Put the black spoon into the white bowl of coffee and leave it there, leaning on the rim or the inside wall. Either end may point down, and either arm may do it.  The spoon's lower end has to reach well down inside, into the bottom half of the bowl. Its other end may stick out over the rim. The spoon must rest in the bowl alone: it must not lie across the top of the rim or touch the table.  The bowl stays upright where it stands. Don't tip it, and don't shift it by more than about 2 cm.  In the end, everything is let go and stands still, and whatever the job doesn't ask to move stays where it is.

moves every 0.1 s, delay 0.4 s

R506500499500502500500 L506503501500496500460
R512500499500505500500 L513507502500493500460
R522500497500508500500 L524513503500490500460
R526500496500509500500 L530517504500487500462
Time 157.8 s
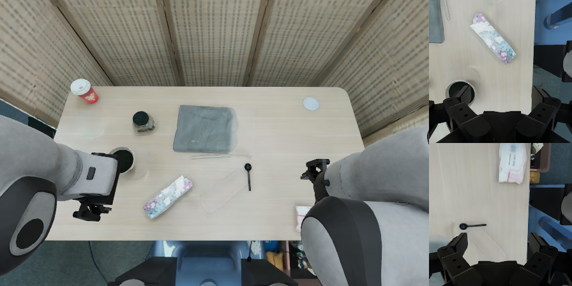C568 R561628265499600500498500400085e558544147 L437630268500600499497499400085e432543151

R528500495500509500500 L531517505500487500471
R527500494500509499500 L530517505500487500481
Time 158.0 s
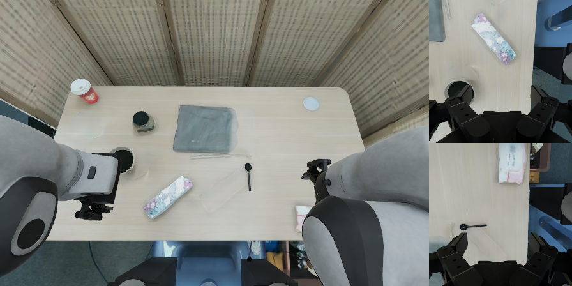C568 R563628265498600500494500400085e557544147 L439631269500600499502499400072e433542152

R527500494500509499500 L530516505500486500490
R527500493500509500500 L531517504500486500500
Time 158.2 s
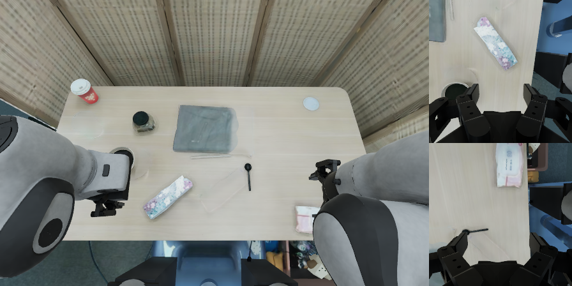C568 R569628265498600500487500401085e556544147 L445634269500600499512499401053e434542154

R524500494500508500500 L531516504500487500500
R520500495500506500500 L530516505500487500500
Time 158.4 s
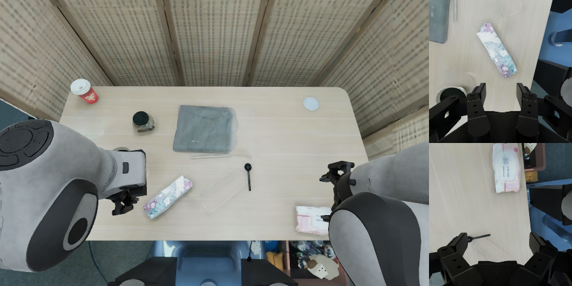C568 R574628264498600500480500402085e555544147 L451637270500600499522499402034e435540157

R509500498 L531516505500487500500
R503500499 L531517505500487500500
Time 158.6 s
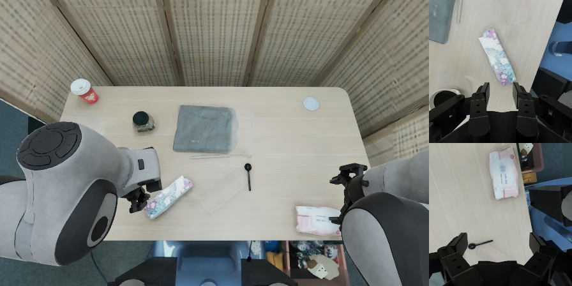C568 R580628262498600500473500404085e554544147 L457641271500600499532499405034e436539160

L531517505500487500500
L530516505500486500500
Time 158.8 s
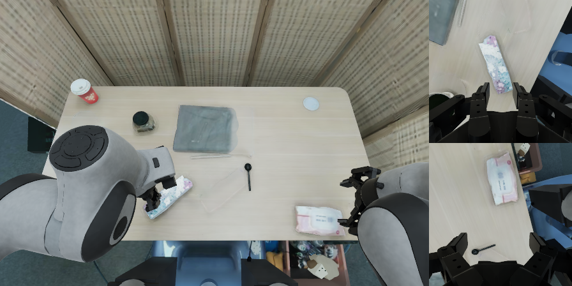C568 R584628261498600500469500405085e553544147 L463644272500600499541499409034e438538163

L531516505500486500500
L530516505500487500500
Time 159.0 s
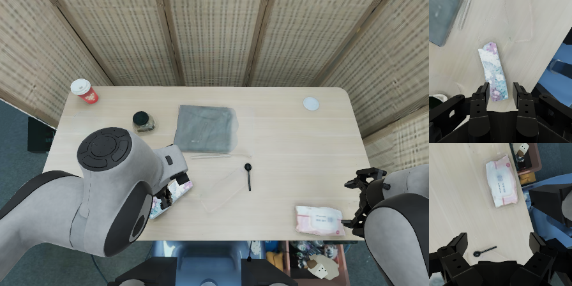C568 R585628261498600501468500405085e553544147 L470648273501600499550499413034e439537168

L531516505500487500500
L530516505500487501500
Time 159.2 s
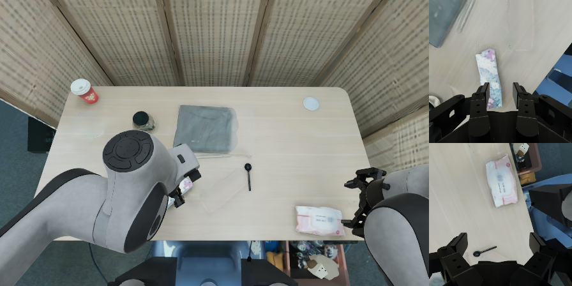C568 R585628261498600501468500405085e553544147 L476651274501600500559499419034e441537172

L530516505500487501500
L530517505500487500500
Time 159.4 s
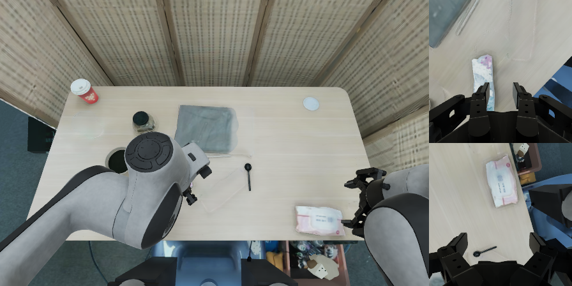C568 R585628261498600501468500405085e553544147 L483654275501600500567499426034e442536177

L529517506500487500500
L529517505500486501500
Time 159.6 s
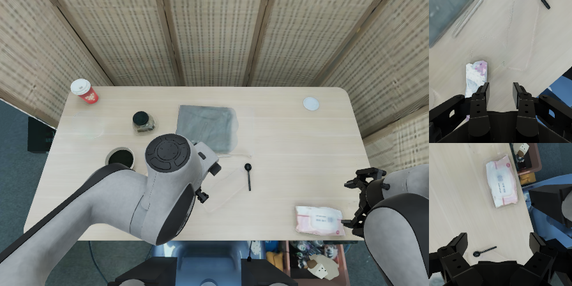C568 R585628261498600501468500405085e553544147 L489658275501600500574499433034e444536183

L530516505500486501500
L531516505500487500500
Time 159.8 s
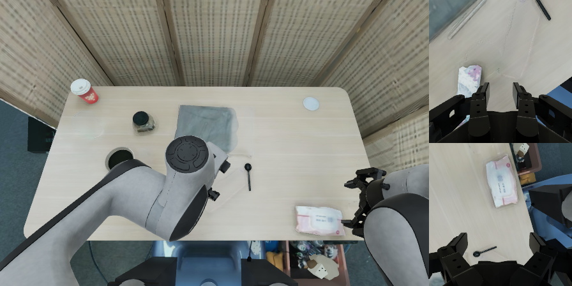C568 R585628261498600500468500405085e553544147 L495661276501600500580499441034e445536189

L530516506500487500500
L530517506500487501500
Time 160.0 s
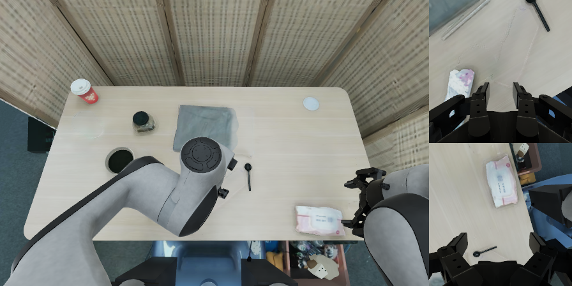C568 R585628261498600500468500405085e553544147 L501665277501600500586499450034e446536195

L531516505500487501500
L531516505500487500500
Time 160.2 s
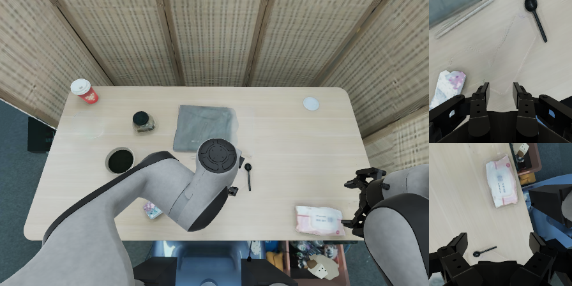C568 R585628261498600500468500405085e553544147 L508668278501600500591499458034e446538203

L529516505500487500500
L528516505500487501500
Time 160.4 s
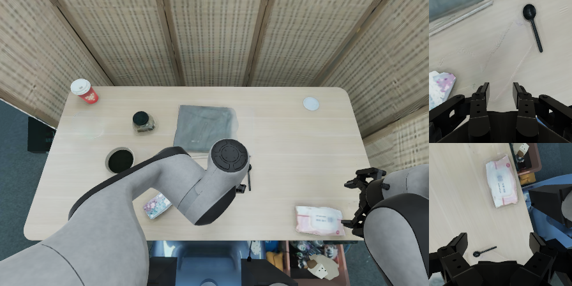C568 R585628261498600500468500405085e553544147 L514671279500600499595499468034e447540210

L518510504501492501500
L514508504501494501500
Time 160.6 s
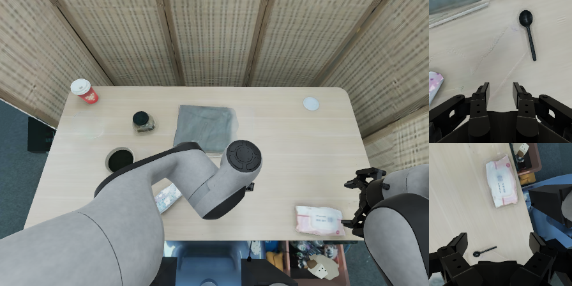C568 R585628261498600500468500405085e553544147 L520674280501600499597499478034e448543217

L512507503500493500500
L517510502500493500500
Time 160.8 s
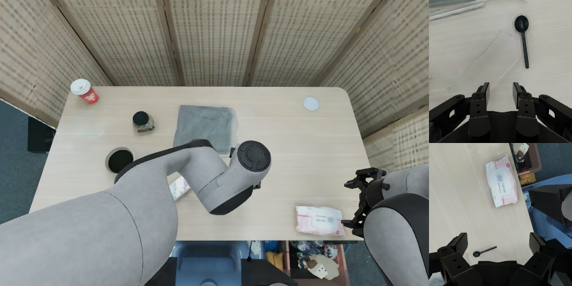C568 R585628261498600500468500405085e553544147 L526678280501600499599499487034e451545222

L515509502500495500500
L510506503500496501500
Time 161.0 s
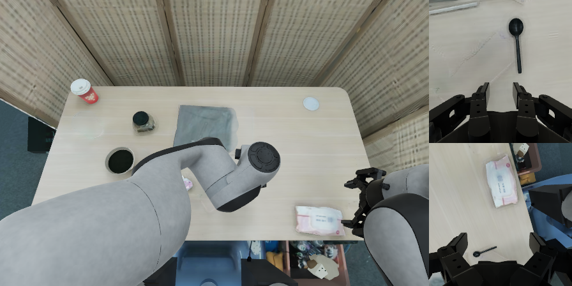C568 R585628261498600500468500405085e553544147 L528679281500600500600500492034e452547225

L507504503500497501500
L507505502500497501500
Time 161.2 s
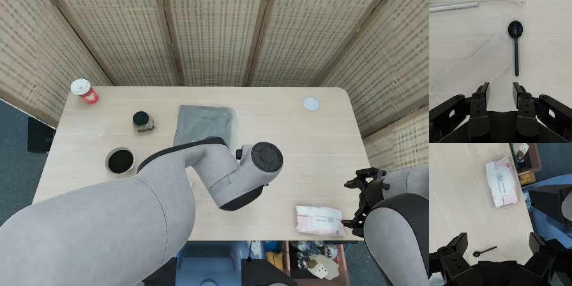C568 R585628261498600500468500405085e553544147 L532681281501600499600499497034e454549227

L507504501
L507504501500498500500
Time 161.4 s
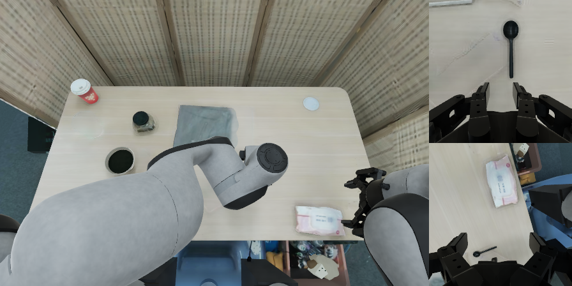C568 R585628261498600500468500405085e553544147 L534682282500600499600500500034e455550228

L506504502500497500500
L505504501
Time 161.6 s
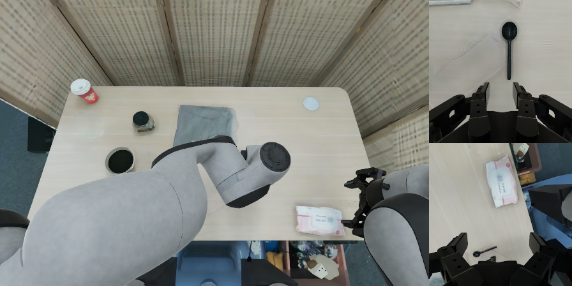C568 R585628261498600500468500405085e553544147 L535683282500600499600500502034e456551229

L503502501
L501501500
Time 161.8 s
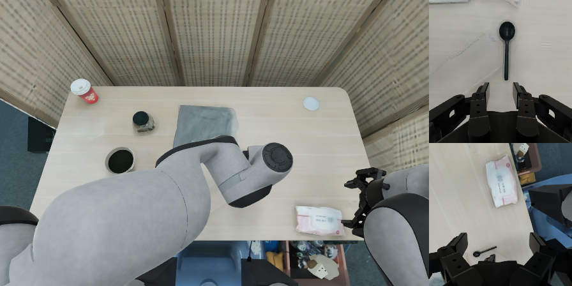C568 R585628261498600500468500405085e553544147 L537684282500600499600500504034e457552230

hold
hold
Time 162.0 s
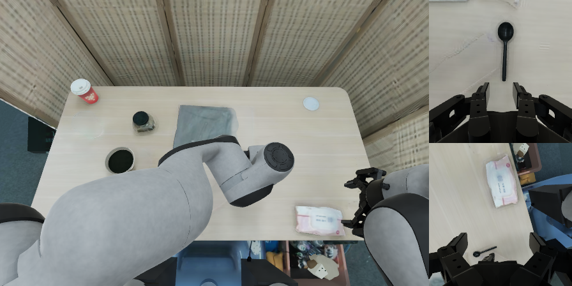C568 R585628261498600500468500405085e553544147 L538684283500600499600500505034e458552230

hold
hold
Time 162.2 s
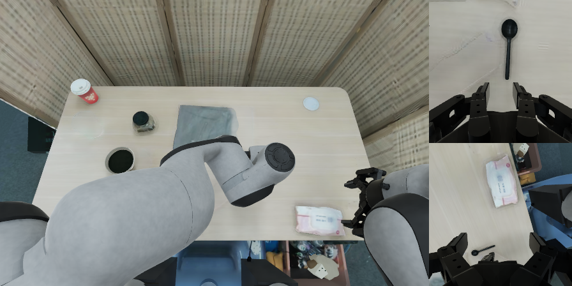C568 R585628261498600500468500405085e553544147 L538684283500600499600500505034e458553231

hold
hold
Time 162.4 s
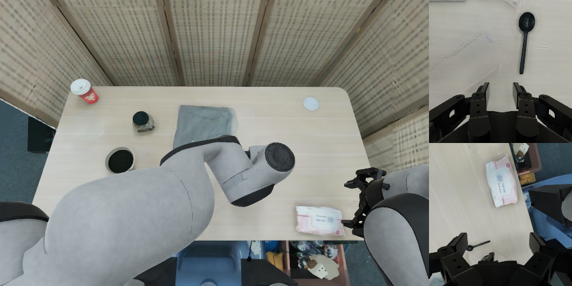C568 R585628261498600500468500405085e553544147 L538684283500600499600500505034e458553231

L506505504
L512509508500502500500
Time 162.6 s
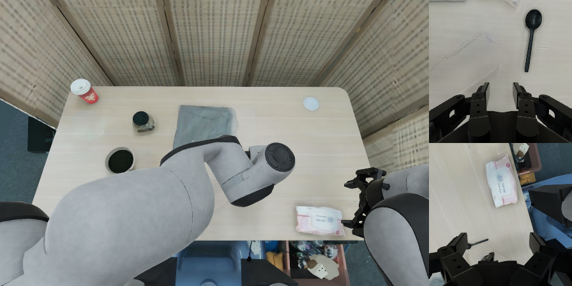C568 R585628261498600500468500405085e553544147 L538684283500600499600500505034e458553231

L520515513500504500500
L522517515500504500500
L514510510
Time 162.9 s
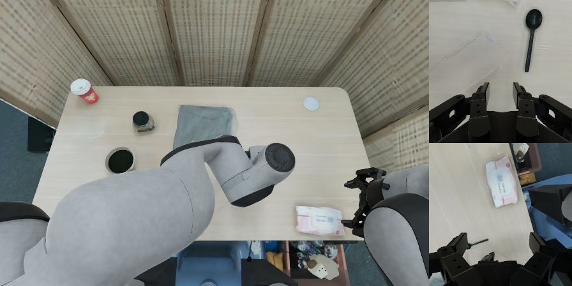C568 R585628261498600500468500405085e553544147 L538685283500600500600500505034e459554232

L510510507500502500500
L509510507
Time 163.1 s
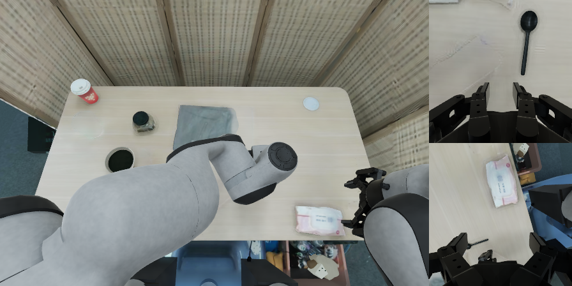C568 R585628261498600500468500405085e553544147 L542688285500600499600500503034e461557235

L513514509500502500500
L509510505
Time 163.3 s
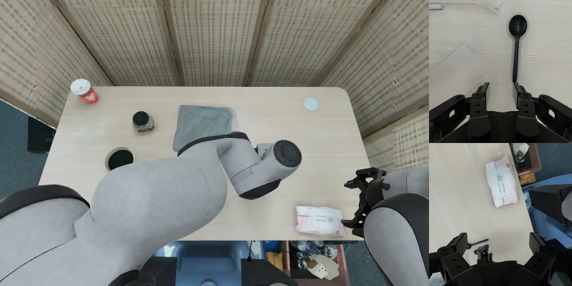C568 R585628261498600500468500405085e553544147 L546692288500600499600500501034e463560237

L504506503
L501505502
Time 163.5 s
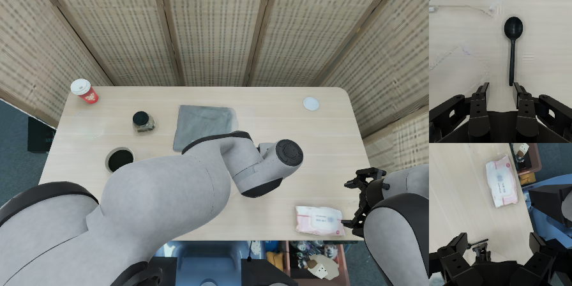C568 R585628261498600500468500405085e553544147 L548693289500600500600500500034e465563239

L502509502
L503509501
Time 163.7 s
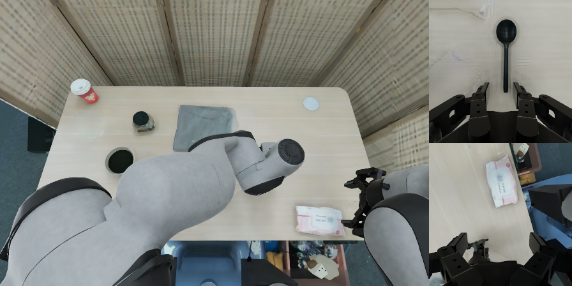C568 R585628261498600500468500405085e553544147 L550696290500600499600500499034e467565240

L503507502
L502502502
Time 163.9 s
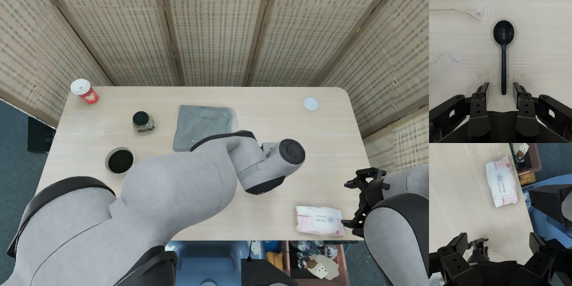C568 R585628261498600500468500405085e553544147 L550697290500600500600500498034e467567241

L501502501
L501502500
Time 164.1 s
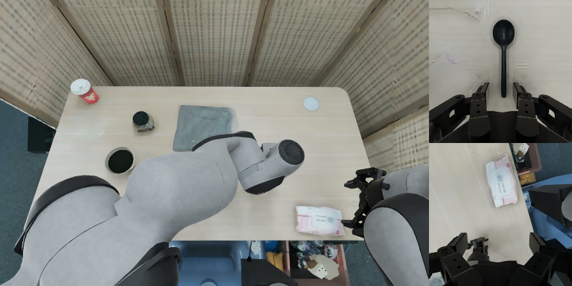C568 R585628261498600500468500405085e553544147 L550699290500600499600500498034e468568242

L500503500
L501503500
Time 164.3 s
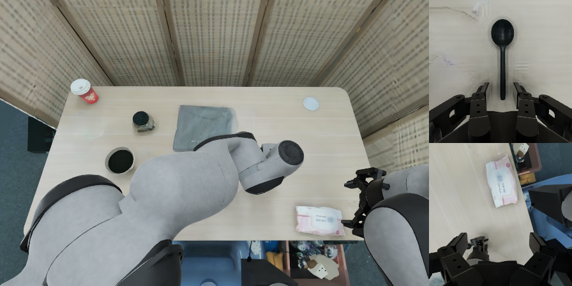C568 R585628261498600500468500405085e553544147 L551700291500600499600500498034e469568242

L501503501
L501504501
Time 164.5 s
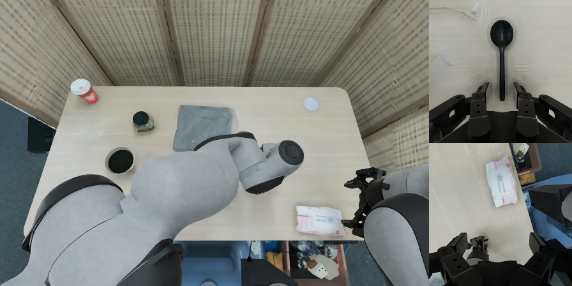C568 R585628261498600500468500405085e553544147 L551700291500600499600500498034e469569242

L501504501
L501504501
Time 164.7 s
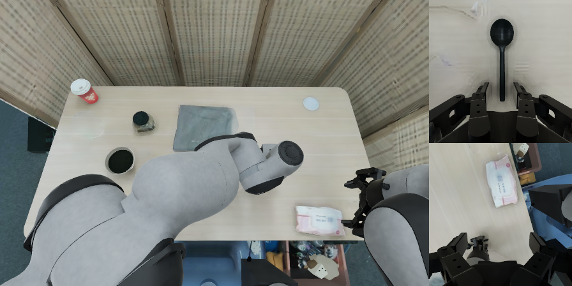C568 R585628261498600500468500405085e553544147 L551701291500600499600500498034e469569242

L501504501
L501504501
L501504501
L501504501
L501504501
L501504501
L501504501
L501504501
L501504501
L501504501
L501504501
L501502501500501500466
L501500501500501500466
L500499500500500500469
L499500500500500500479
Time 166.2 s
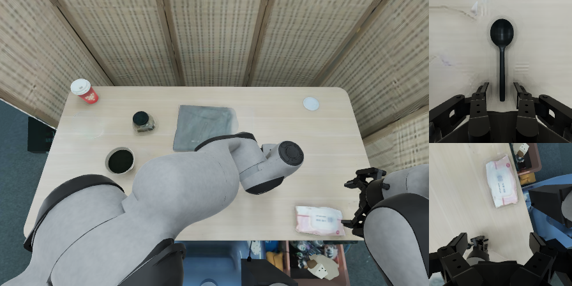C568 R585628261498600500468500405085e553544147 L551701291500600500600500498034e469569242

L499501500500500500488
L499500500500500500491
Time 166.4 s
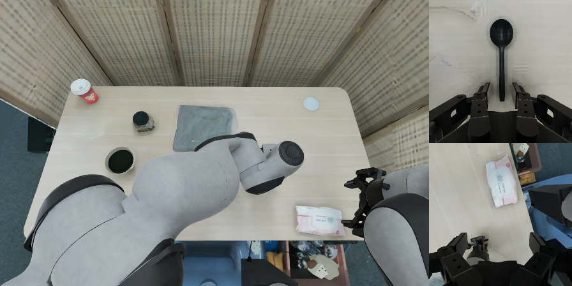C568 R585628261498600500468500405085e553544147 L551700291500600500600500498021e469569242

L499491500500500500491
L498481500500500500491
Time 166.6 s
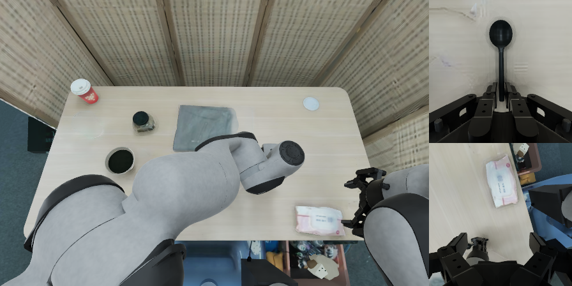C568 R585628261498600500468500405085e553544147 L551700291499600500600501498009e469569242

L493464500
L488455499
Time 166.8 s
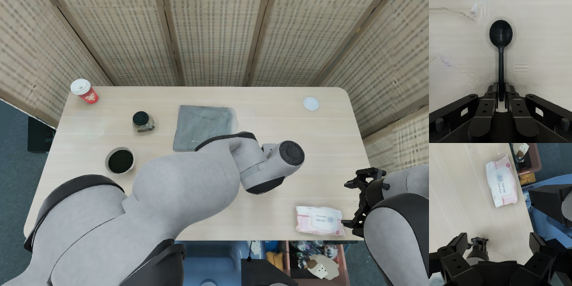C568 R585628261498600500468500405085e553544147 L551700291499600500600501498009e469569242

L481454500
L478458500
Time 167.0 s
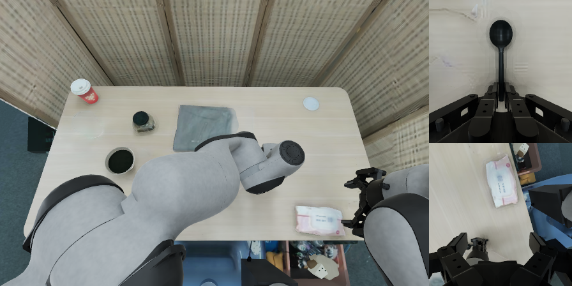C568 R585628261498600500468500405085e553544147 L551698291499600500600501498009e468567241

L479466499
L482470499
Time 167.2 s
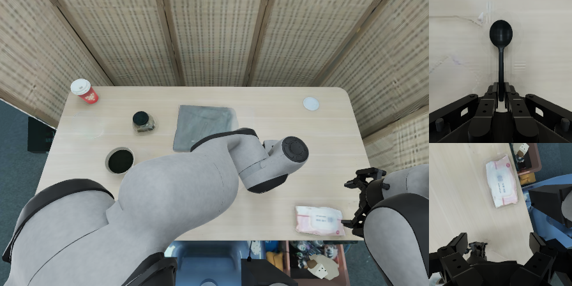C568 R585628261498600500468500405085e553544147 L549688292499600501600501498009e465562237

L492484498
L498495498
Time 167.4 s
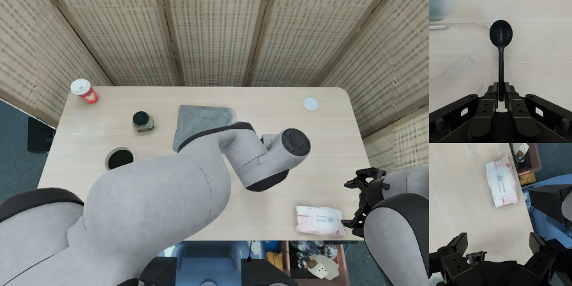C568 R585628261498600500468500405085e553544147 L544679292499600501600501498009e461556233

L502503497
L501502499
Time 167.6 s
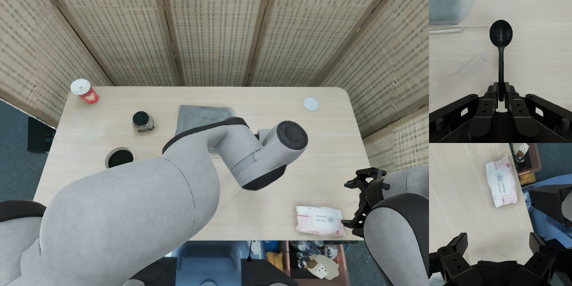C568 R585628261498600500468500405085e553544147 L540673293499600501600501498009e458552230

hold
hold
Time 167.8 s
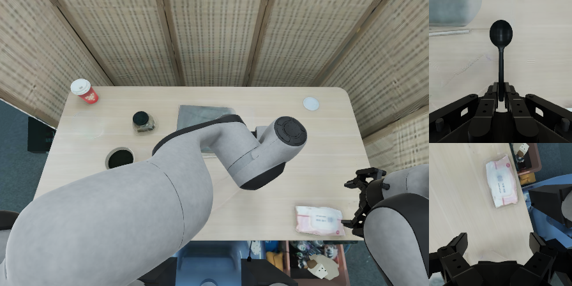C568 R585628261498600500468500405085e553544147 L539671292499600500600501498009e457551229

hold
L493497499499499499491
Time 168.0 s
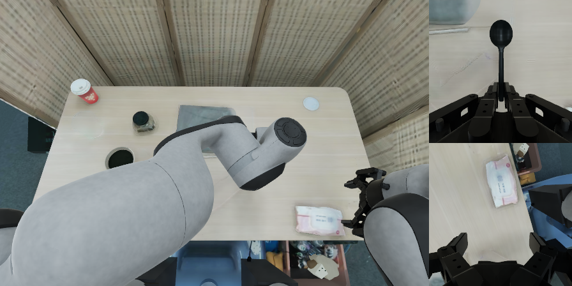C568 R585628261498600500468500405085e553544147 L540672292499600500600501498009e457551229

L486495500498498499491
L473492501497497500491
L468491500496497500491
L466491499495496500491
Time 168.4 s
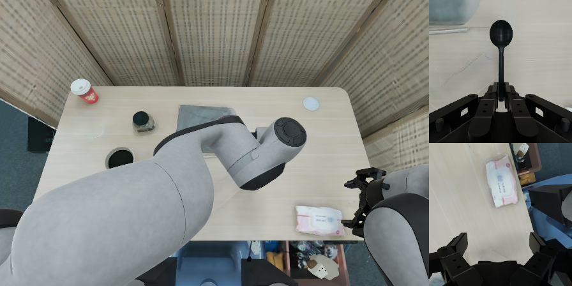C568 R585628261498600500468500405085e553544147 L539672292500600499600500499009e457551228

L466492499496496499491
L467494499496497500491
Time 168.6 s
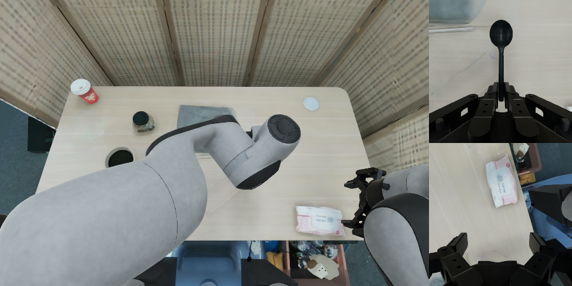C568 R585628261498600500468500405085e553544147 L534670293500600498600500501009e455549227

L467494499496496500491
L467494500496496500491
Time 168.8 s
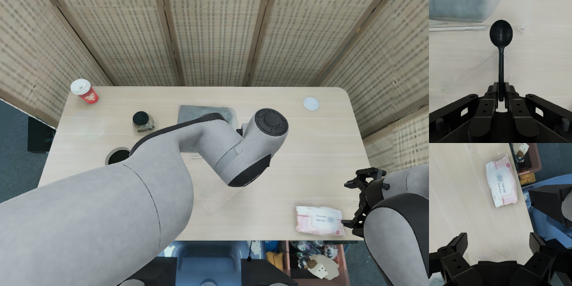C568 R585628261498600500468500405085e553544147 L527668293500600494600500504009e452547224

L466495501496497499491
L465497500496496499491
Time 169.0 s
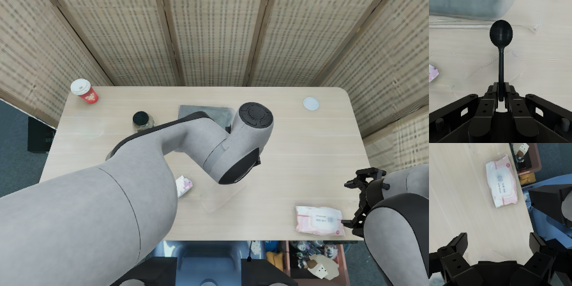C568 R585628261498600500468500405085e553544147 L519667293500600492600500507009e449545222

L466497500496496499491
L466497500496497499491
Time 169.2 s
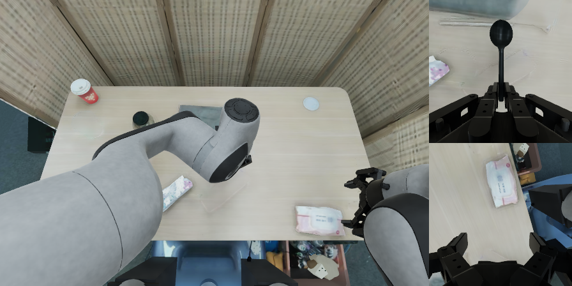C568 R585628261498600500468500405085e553544147 L513665293501599489599500510009e447543219

L466497500496496499491
L466498500496496499491
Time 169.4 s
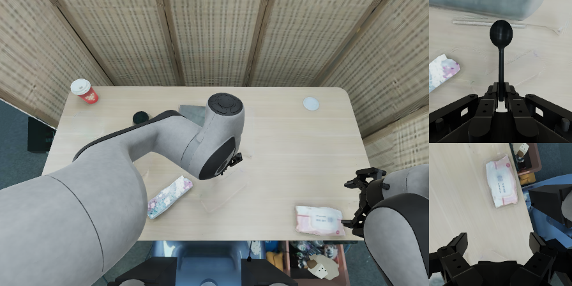C568 R585628261498600500468500405085e553544147 L505665293502599486599500513009e445542217

L466498500497496499491
L467498500497496499491
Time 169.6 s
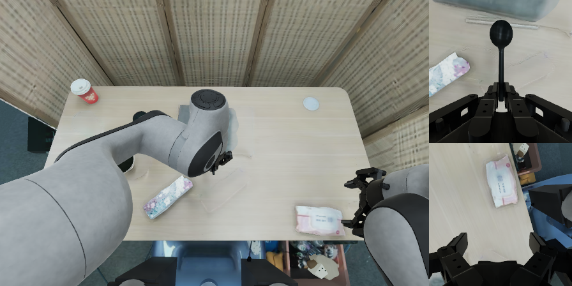C568 R585628261498600500468500405085e553544147 L498664293503598483599500516009e444541215

L466499499496497499491
L466500500496497499491
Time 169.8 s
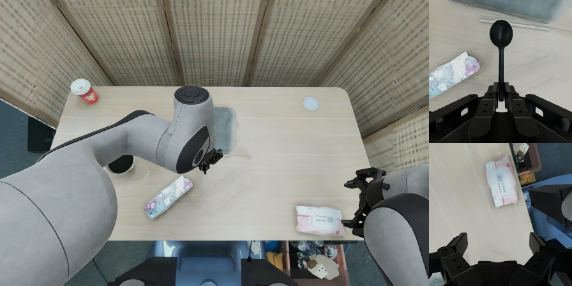C568 R585628261498600500468500405085e553544147 L490664294504598480598500519009e442540214

L466500501496496499491
L466499500496496499491
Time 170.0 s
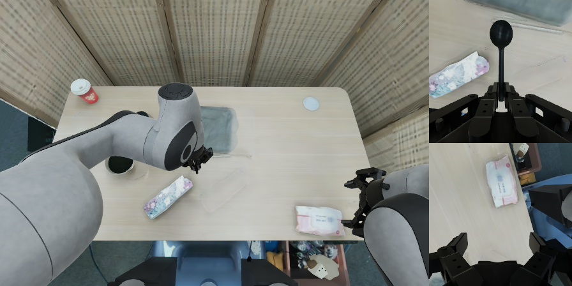C568 R585628261498600500468500405085e553544147 L483663294505598478597500523009e441540213

L466499500496496499491
L467500501497496499491
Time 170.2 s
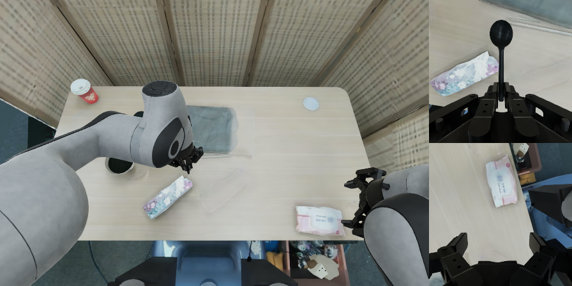C568 R585628261498600500468500405085e553544147 L476663294507597475597500525009e439539212

L467500501496497499491
L467500501496497499491
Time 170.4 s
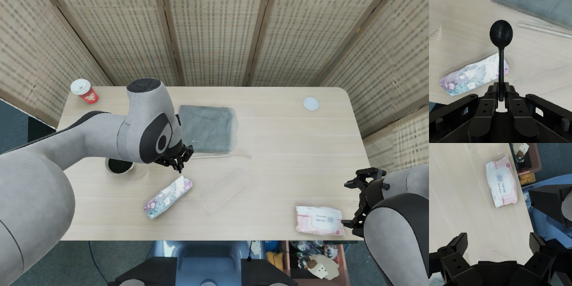C568 R585628261498600500468500405085e553544147 L468663294508596473596500528009e438539212

L466500502496496498491
L466501502496496498491
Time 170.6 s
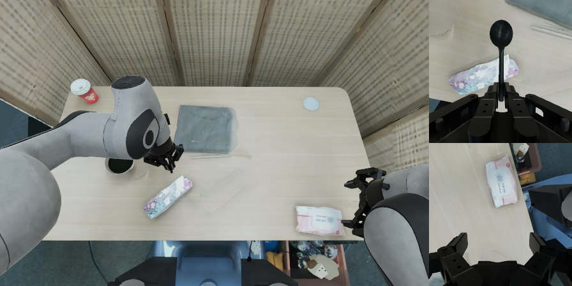C568 R585628261498600500468500405085e553544147 L461663294509595471595500531009e436539212

L466501501496496499491
L467501502497496499491
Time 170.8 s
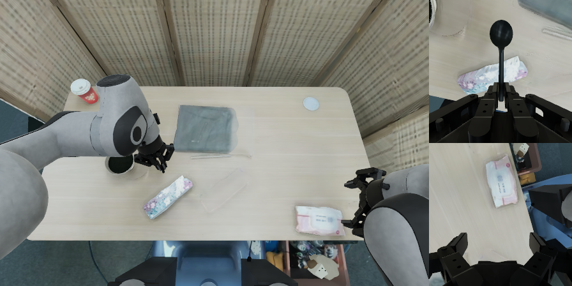C568 R585628261498600500468500405085e553544147 L454663294511594468594500534009e435539213

L466501502497497499491
L465501501496497498491
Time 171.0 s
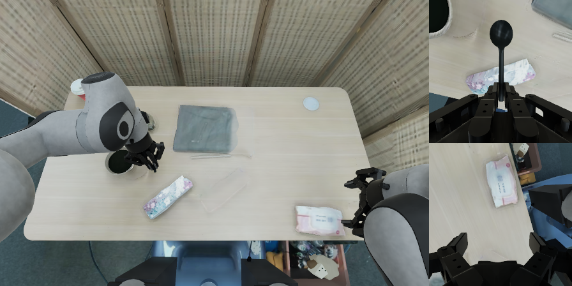C568 R585628261498600500468500405085e553544147 L446663294514593466593500537009e433540214

L467501502496497499491
L480501502497498499491
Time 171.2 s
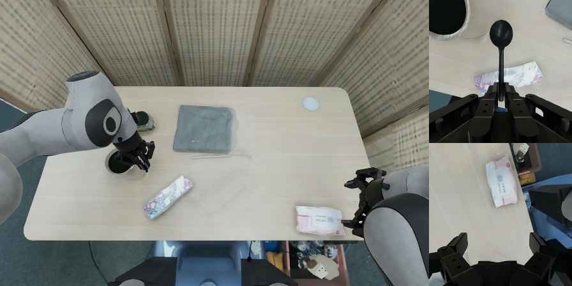C568 R585628261498600500468500405085e553544147 L440663295515592465592500540009e431540215

L485500501498499500491
L485500501498498500491
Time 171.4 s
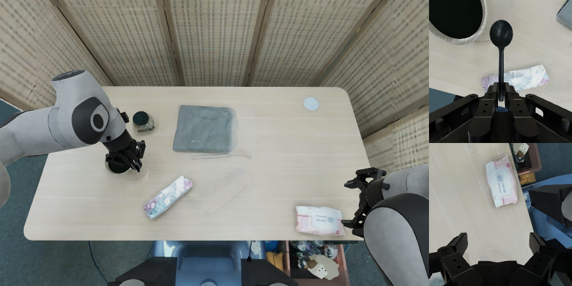C568 R585628261498600500468500405085e553544147 L432664294518591463591500542009e429541217

L480501501498498499491
L482502501
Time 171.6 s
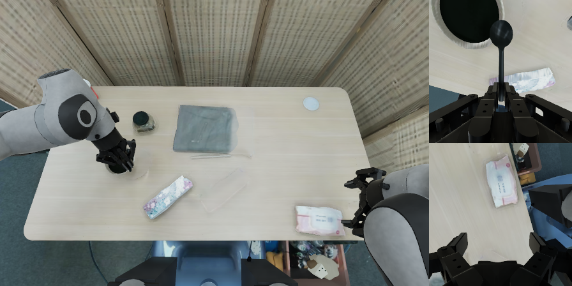C568 R585628261498600500468500405085e553544147 L427664295519590461590500544009e428542218

L489502501498499500491
L492500501
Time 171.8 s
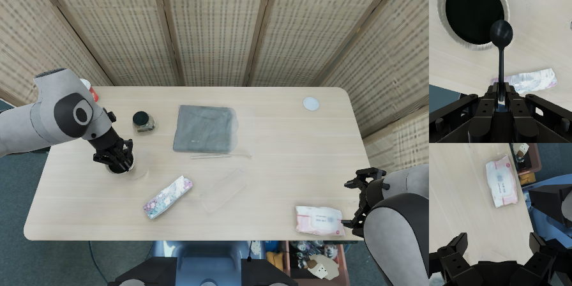C568 R585628261498600500468500405085e553544147 L424664295520590461589500545009e426542219

L492500501
L491501500499499500491
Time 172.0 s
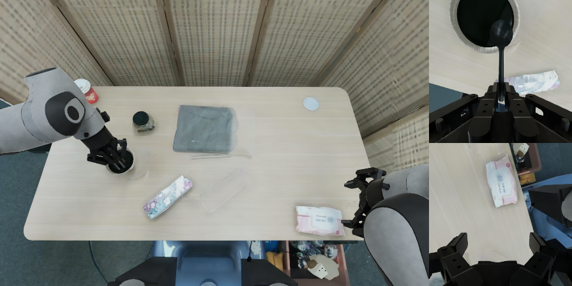C568 R585628261498600500468500405085e553544147 L420664295522589460589499546009e425543220

L492501500
L491501501
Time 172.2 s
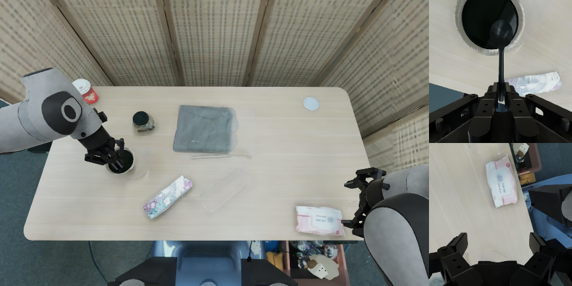C568 R585628261498600500468500405085e553544147 L419664295522589459588500547009e425543221

L493500501
L497500500
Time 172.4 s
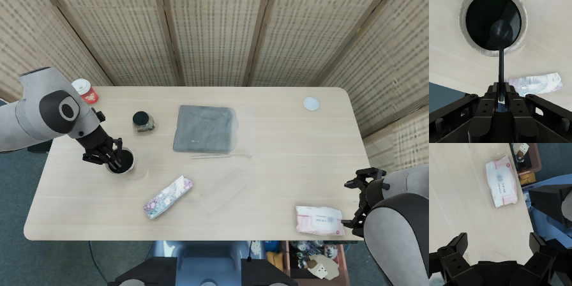C568 R585628261498600500468500405085e553544147 L417664295522589459588500548009e424543221

hold
hold
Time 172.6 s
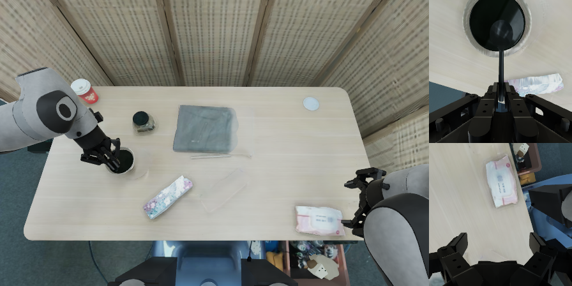C568 R585628261498600500468500405085e553544147 L416664295523588459588500548009e424544222

hold
hold
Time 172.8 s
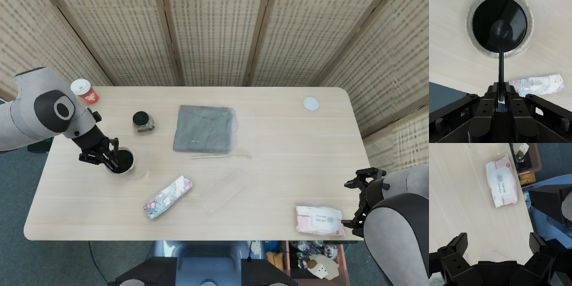C568 R585628261498600500468500405085e553544147 L415664295523588459588500548009e424544222

L498508499496500498491
L498515499493500496491
L498524501490500494491
L499523502490499494491
L500515501493500496491
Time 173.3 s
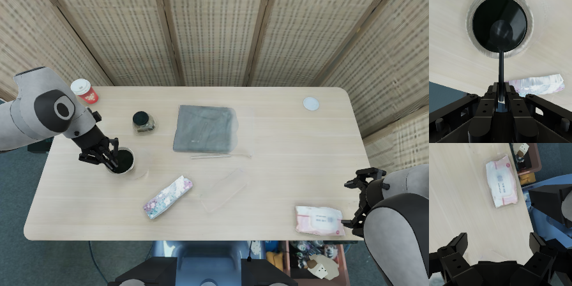C568 R585628261498600500468500405085e553544147 L415665295523588457588500548009e423545224

L500510502495500496491
L501508500495500497491
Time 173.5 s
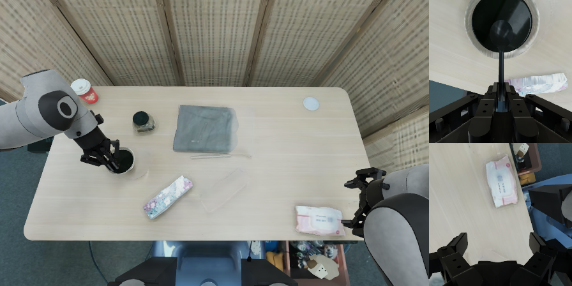C568 R585628261498600500468500405085e553544147 L414670295526583451588500548009e421549229

L500511501495500497491
L499511501496500497491
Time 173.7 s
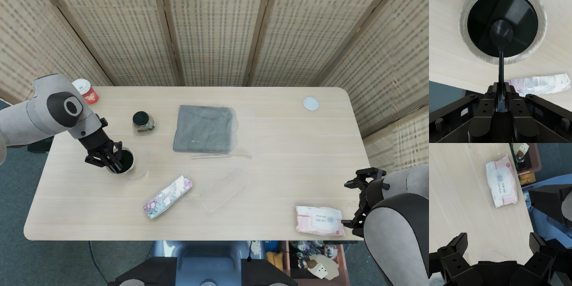C568 R585628261498600500468500405085e553544147 L414675295529579446588500548009e419552234

L500506500496500498491
L500503501
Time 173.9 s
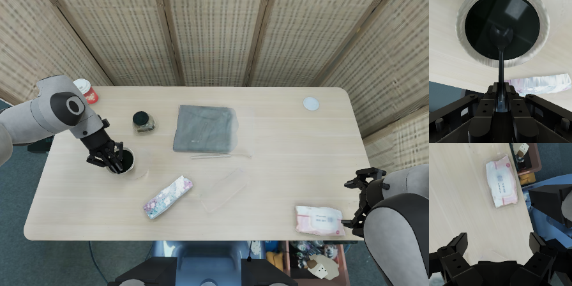C568 R585628261498600500468500405085e553544147 L415676294531576443588500548009e418555237

L501505501499499499491
L500506500499499499491
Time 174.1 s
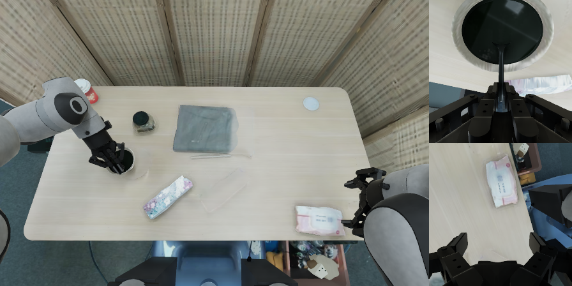C568 R585628261498600500468500405085e553544147 L415679294532574441588500548009e416558240

L500507500498500498491
L500505501
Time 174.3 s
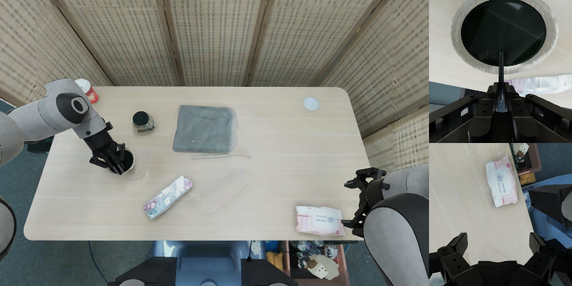C568 R585628261498600500468500405085e553544147 L414680295533572439588501548009e416559241

hold
hold
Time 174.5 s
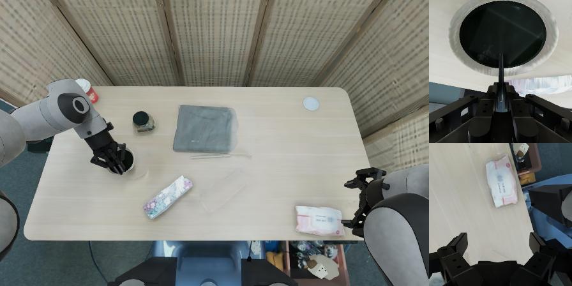C568 R585628261498600500468500405085e553544147 L414681294533572439588501548009e415560242

hold
hold
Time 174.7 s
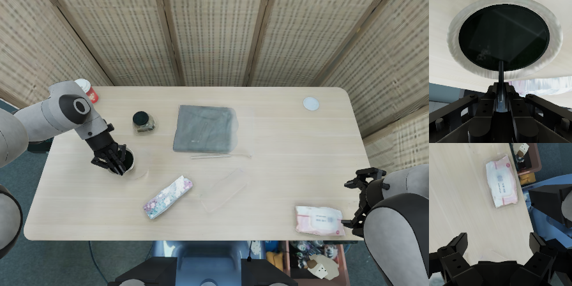C568 R585628261498600500468500405085e553544147 L414682294534570437588500548009e415561243

hold
L501499500500499500525
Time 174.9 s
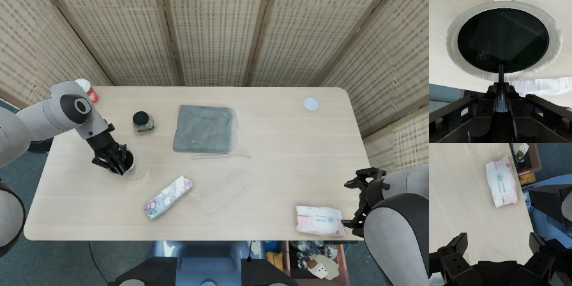C568 R585628261498600500468500405085e553544147 L414682295534570438588500548009e415562244

L500499500500499500525
L499499500500500500525
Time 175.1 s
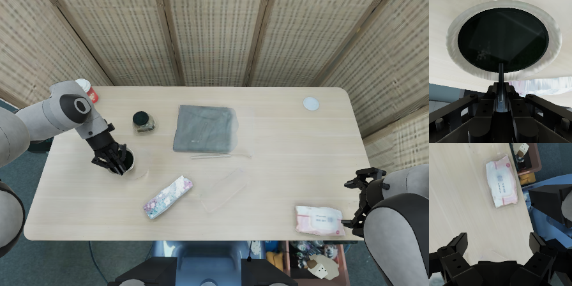C568 R585628261498600500468500405085e553544147 L414682295534570438588500548009e415562244

L499499501500500500515
L497488505500500500506
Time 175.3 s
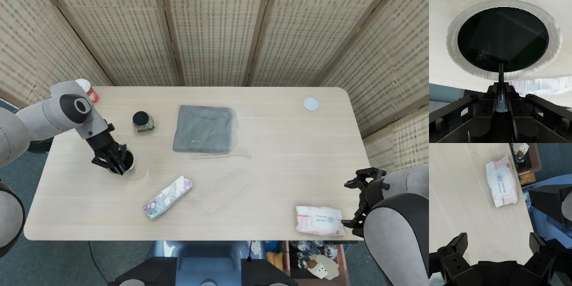C568 R585628261498600500468500405085e553544147 L415682295534570438588500548010e415562244

L495477508
L492458514
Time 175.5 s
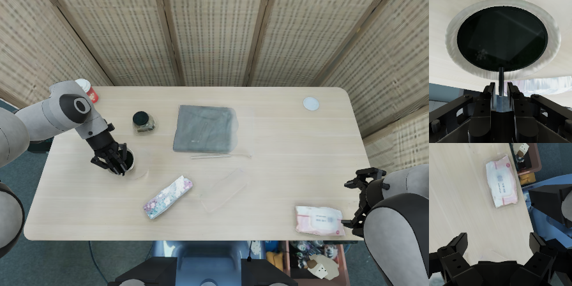C568 R585628261498600500468500405085e553544147 L414682295534570438588500548028e415562244

L490449517
L491452517
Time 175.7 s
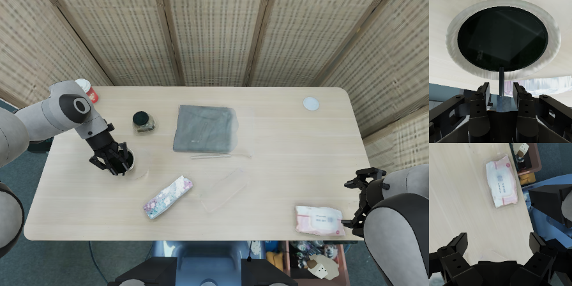C568 R585628261498600500468500405085e553544147 L414681295534570438588500548034e415561243

L492461515
L496483507
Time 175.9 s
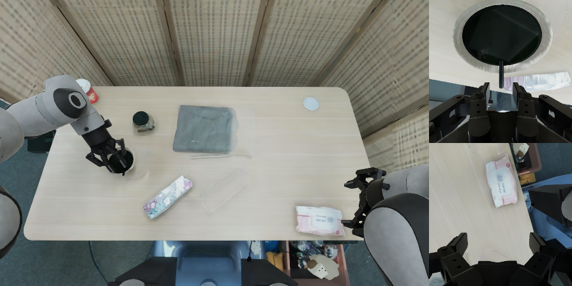C568 R585628261498600500468500405085e553544147 L413673298534571438588500548034e415560242

L499496502
L500504499
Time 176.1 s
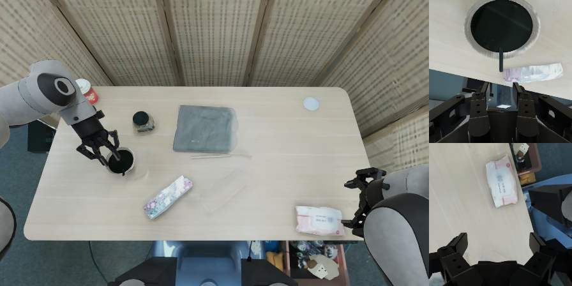C568 R585628261498600500468500405085e553544147 L411661302534571438588500548034e416559241

L500502501
hold
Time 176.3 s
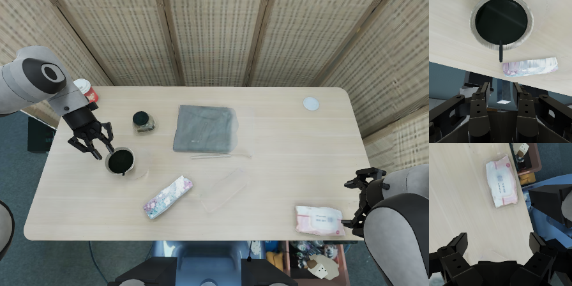C568 R585628261498600500468500405085e553544147 L410656304534571438588500548034e416558241

hold
hold
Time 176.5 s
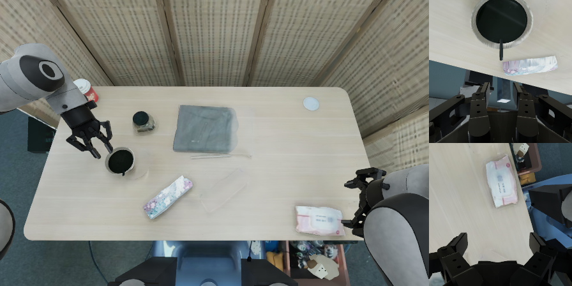C568 R585628261498600500468500405085e553544147 L410657303534570438588500548034e415559241

hold
hold
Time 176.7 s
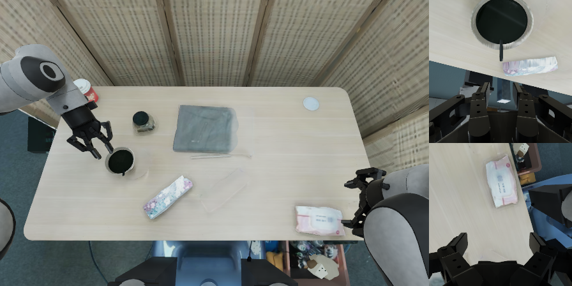C568 R585628261498600500468500405085e553544147 L410657303534571438588500548034e415559241

hold
hold
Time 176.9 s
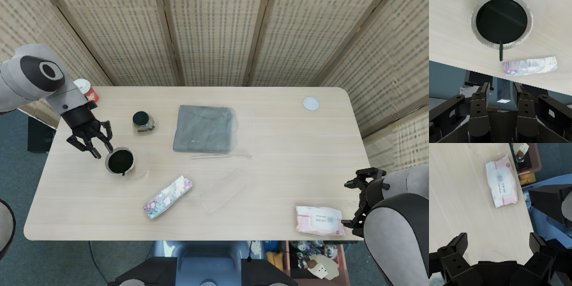C568 R585628261498600500468500405085e553544147 L410657303534570438588500548034e415559241

hold
hold
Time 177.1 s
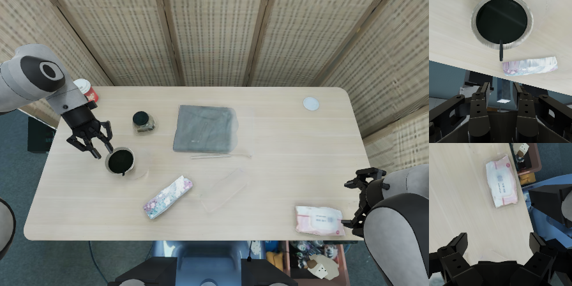C568 R585628261498600500468500405085e553544147 L410657303534570438588500548034e415559241

hold
hold
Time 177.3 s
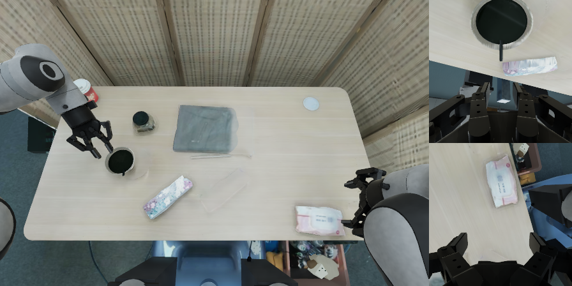C568 R585628261498600500468500405085e553544147 L410657303534570438588500548034e415559241

hold
hold
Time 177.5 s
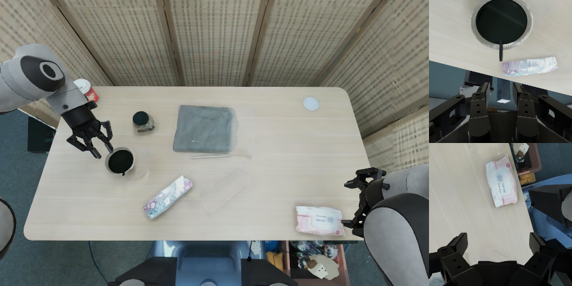C568 R585628261498600500468500405085e553544147 L410657303534570438588500548034e415559241

hold
hold
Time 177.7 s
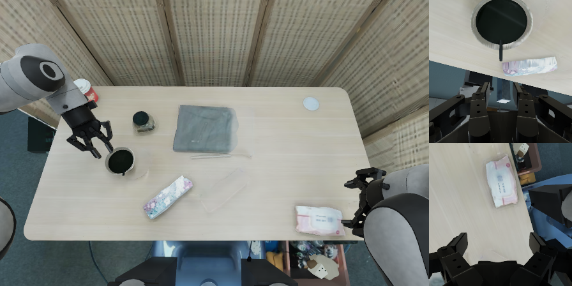C568 R585628261498600500468500405085e553544147 L410657303534570438588500548034e415559241

hold
hold
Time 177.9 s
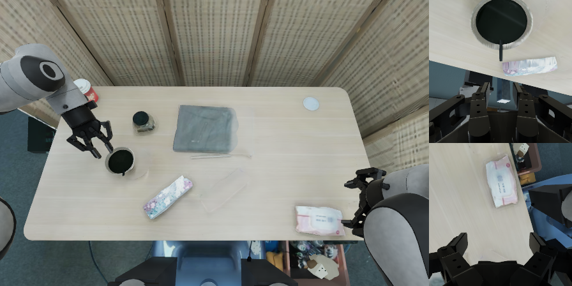C568 R585628261498600500468500405085e553544147 L410657303534570438588500548034e415559241

done
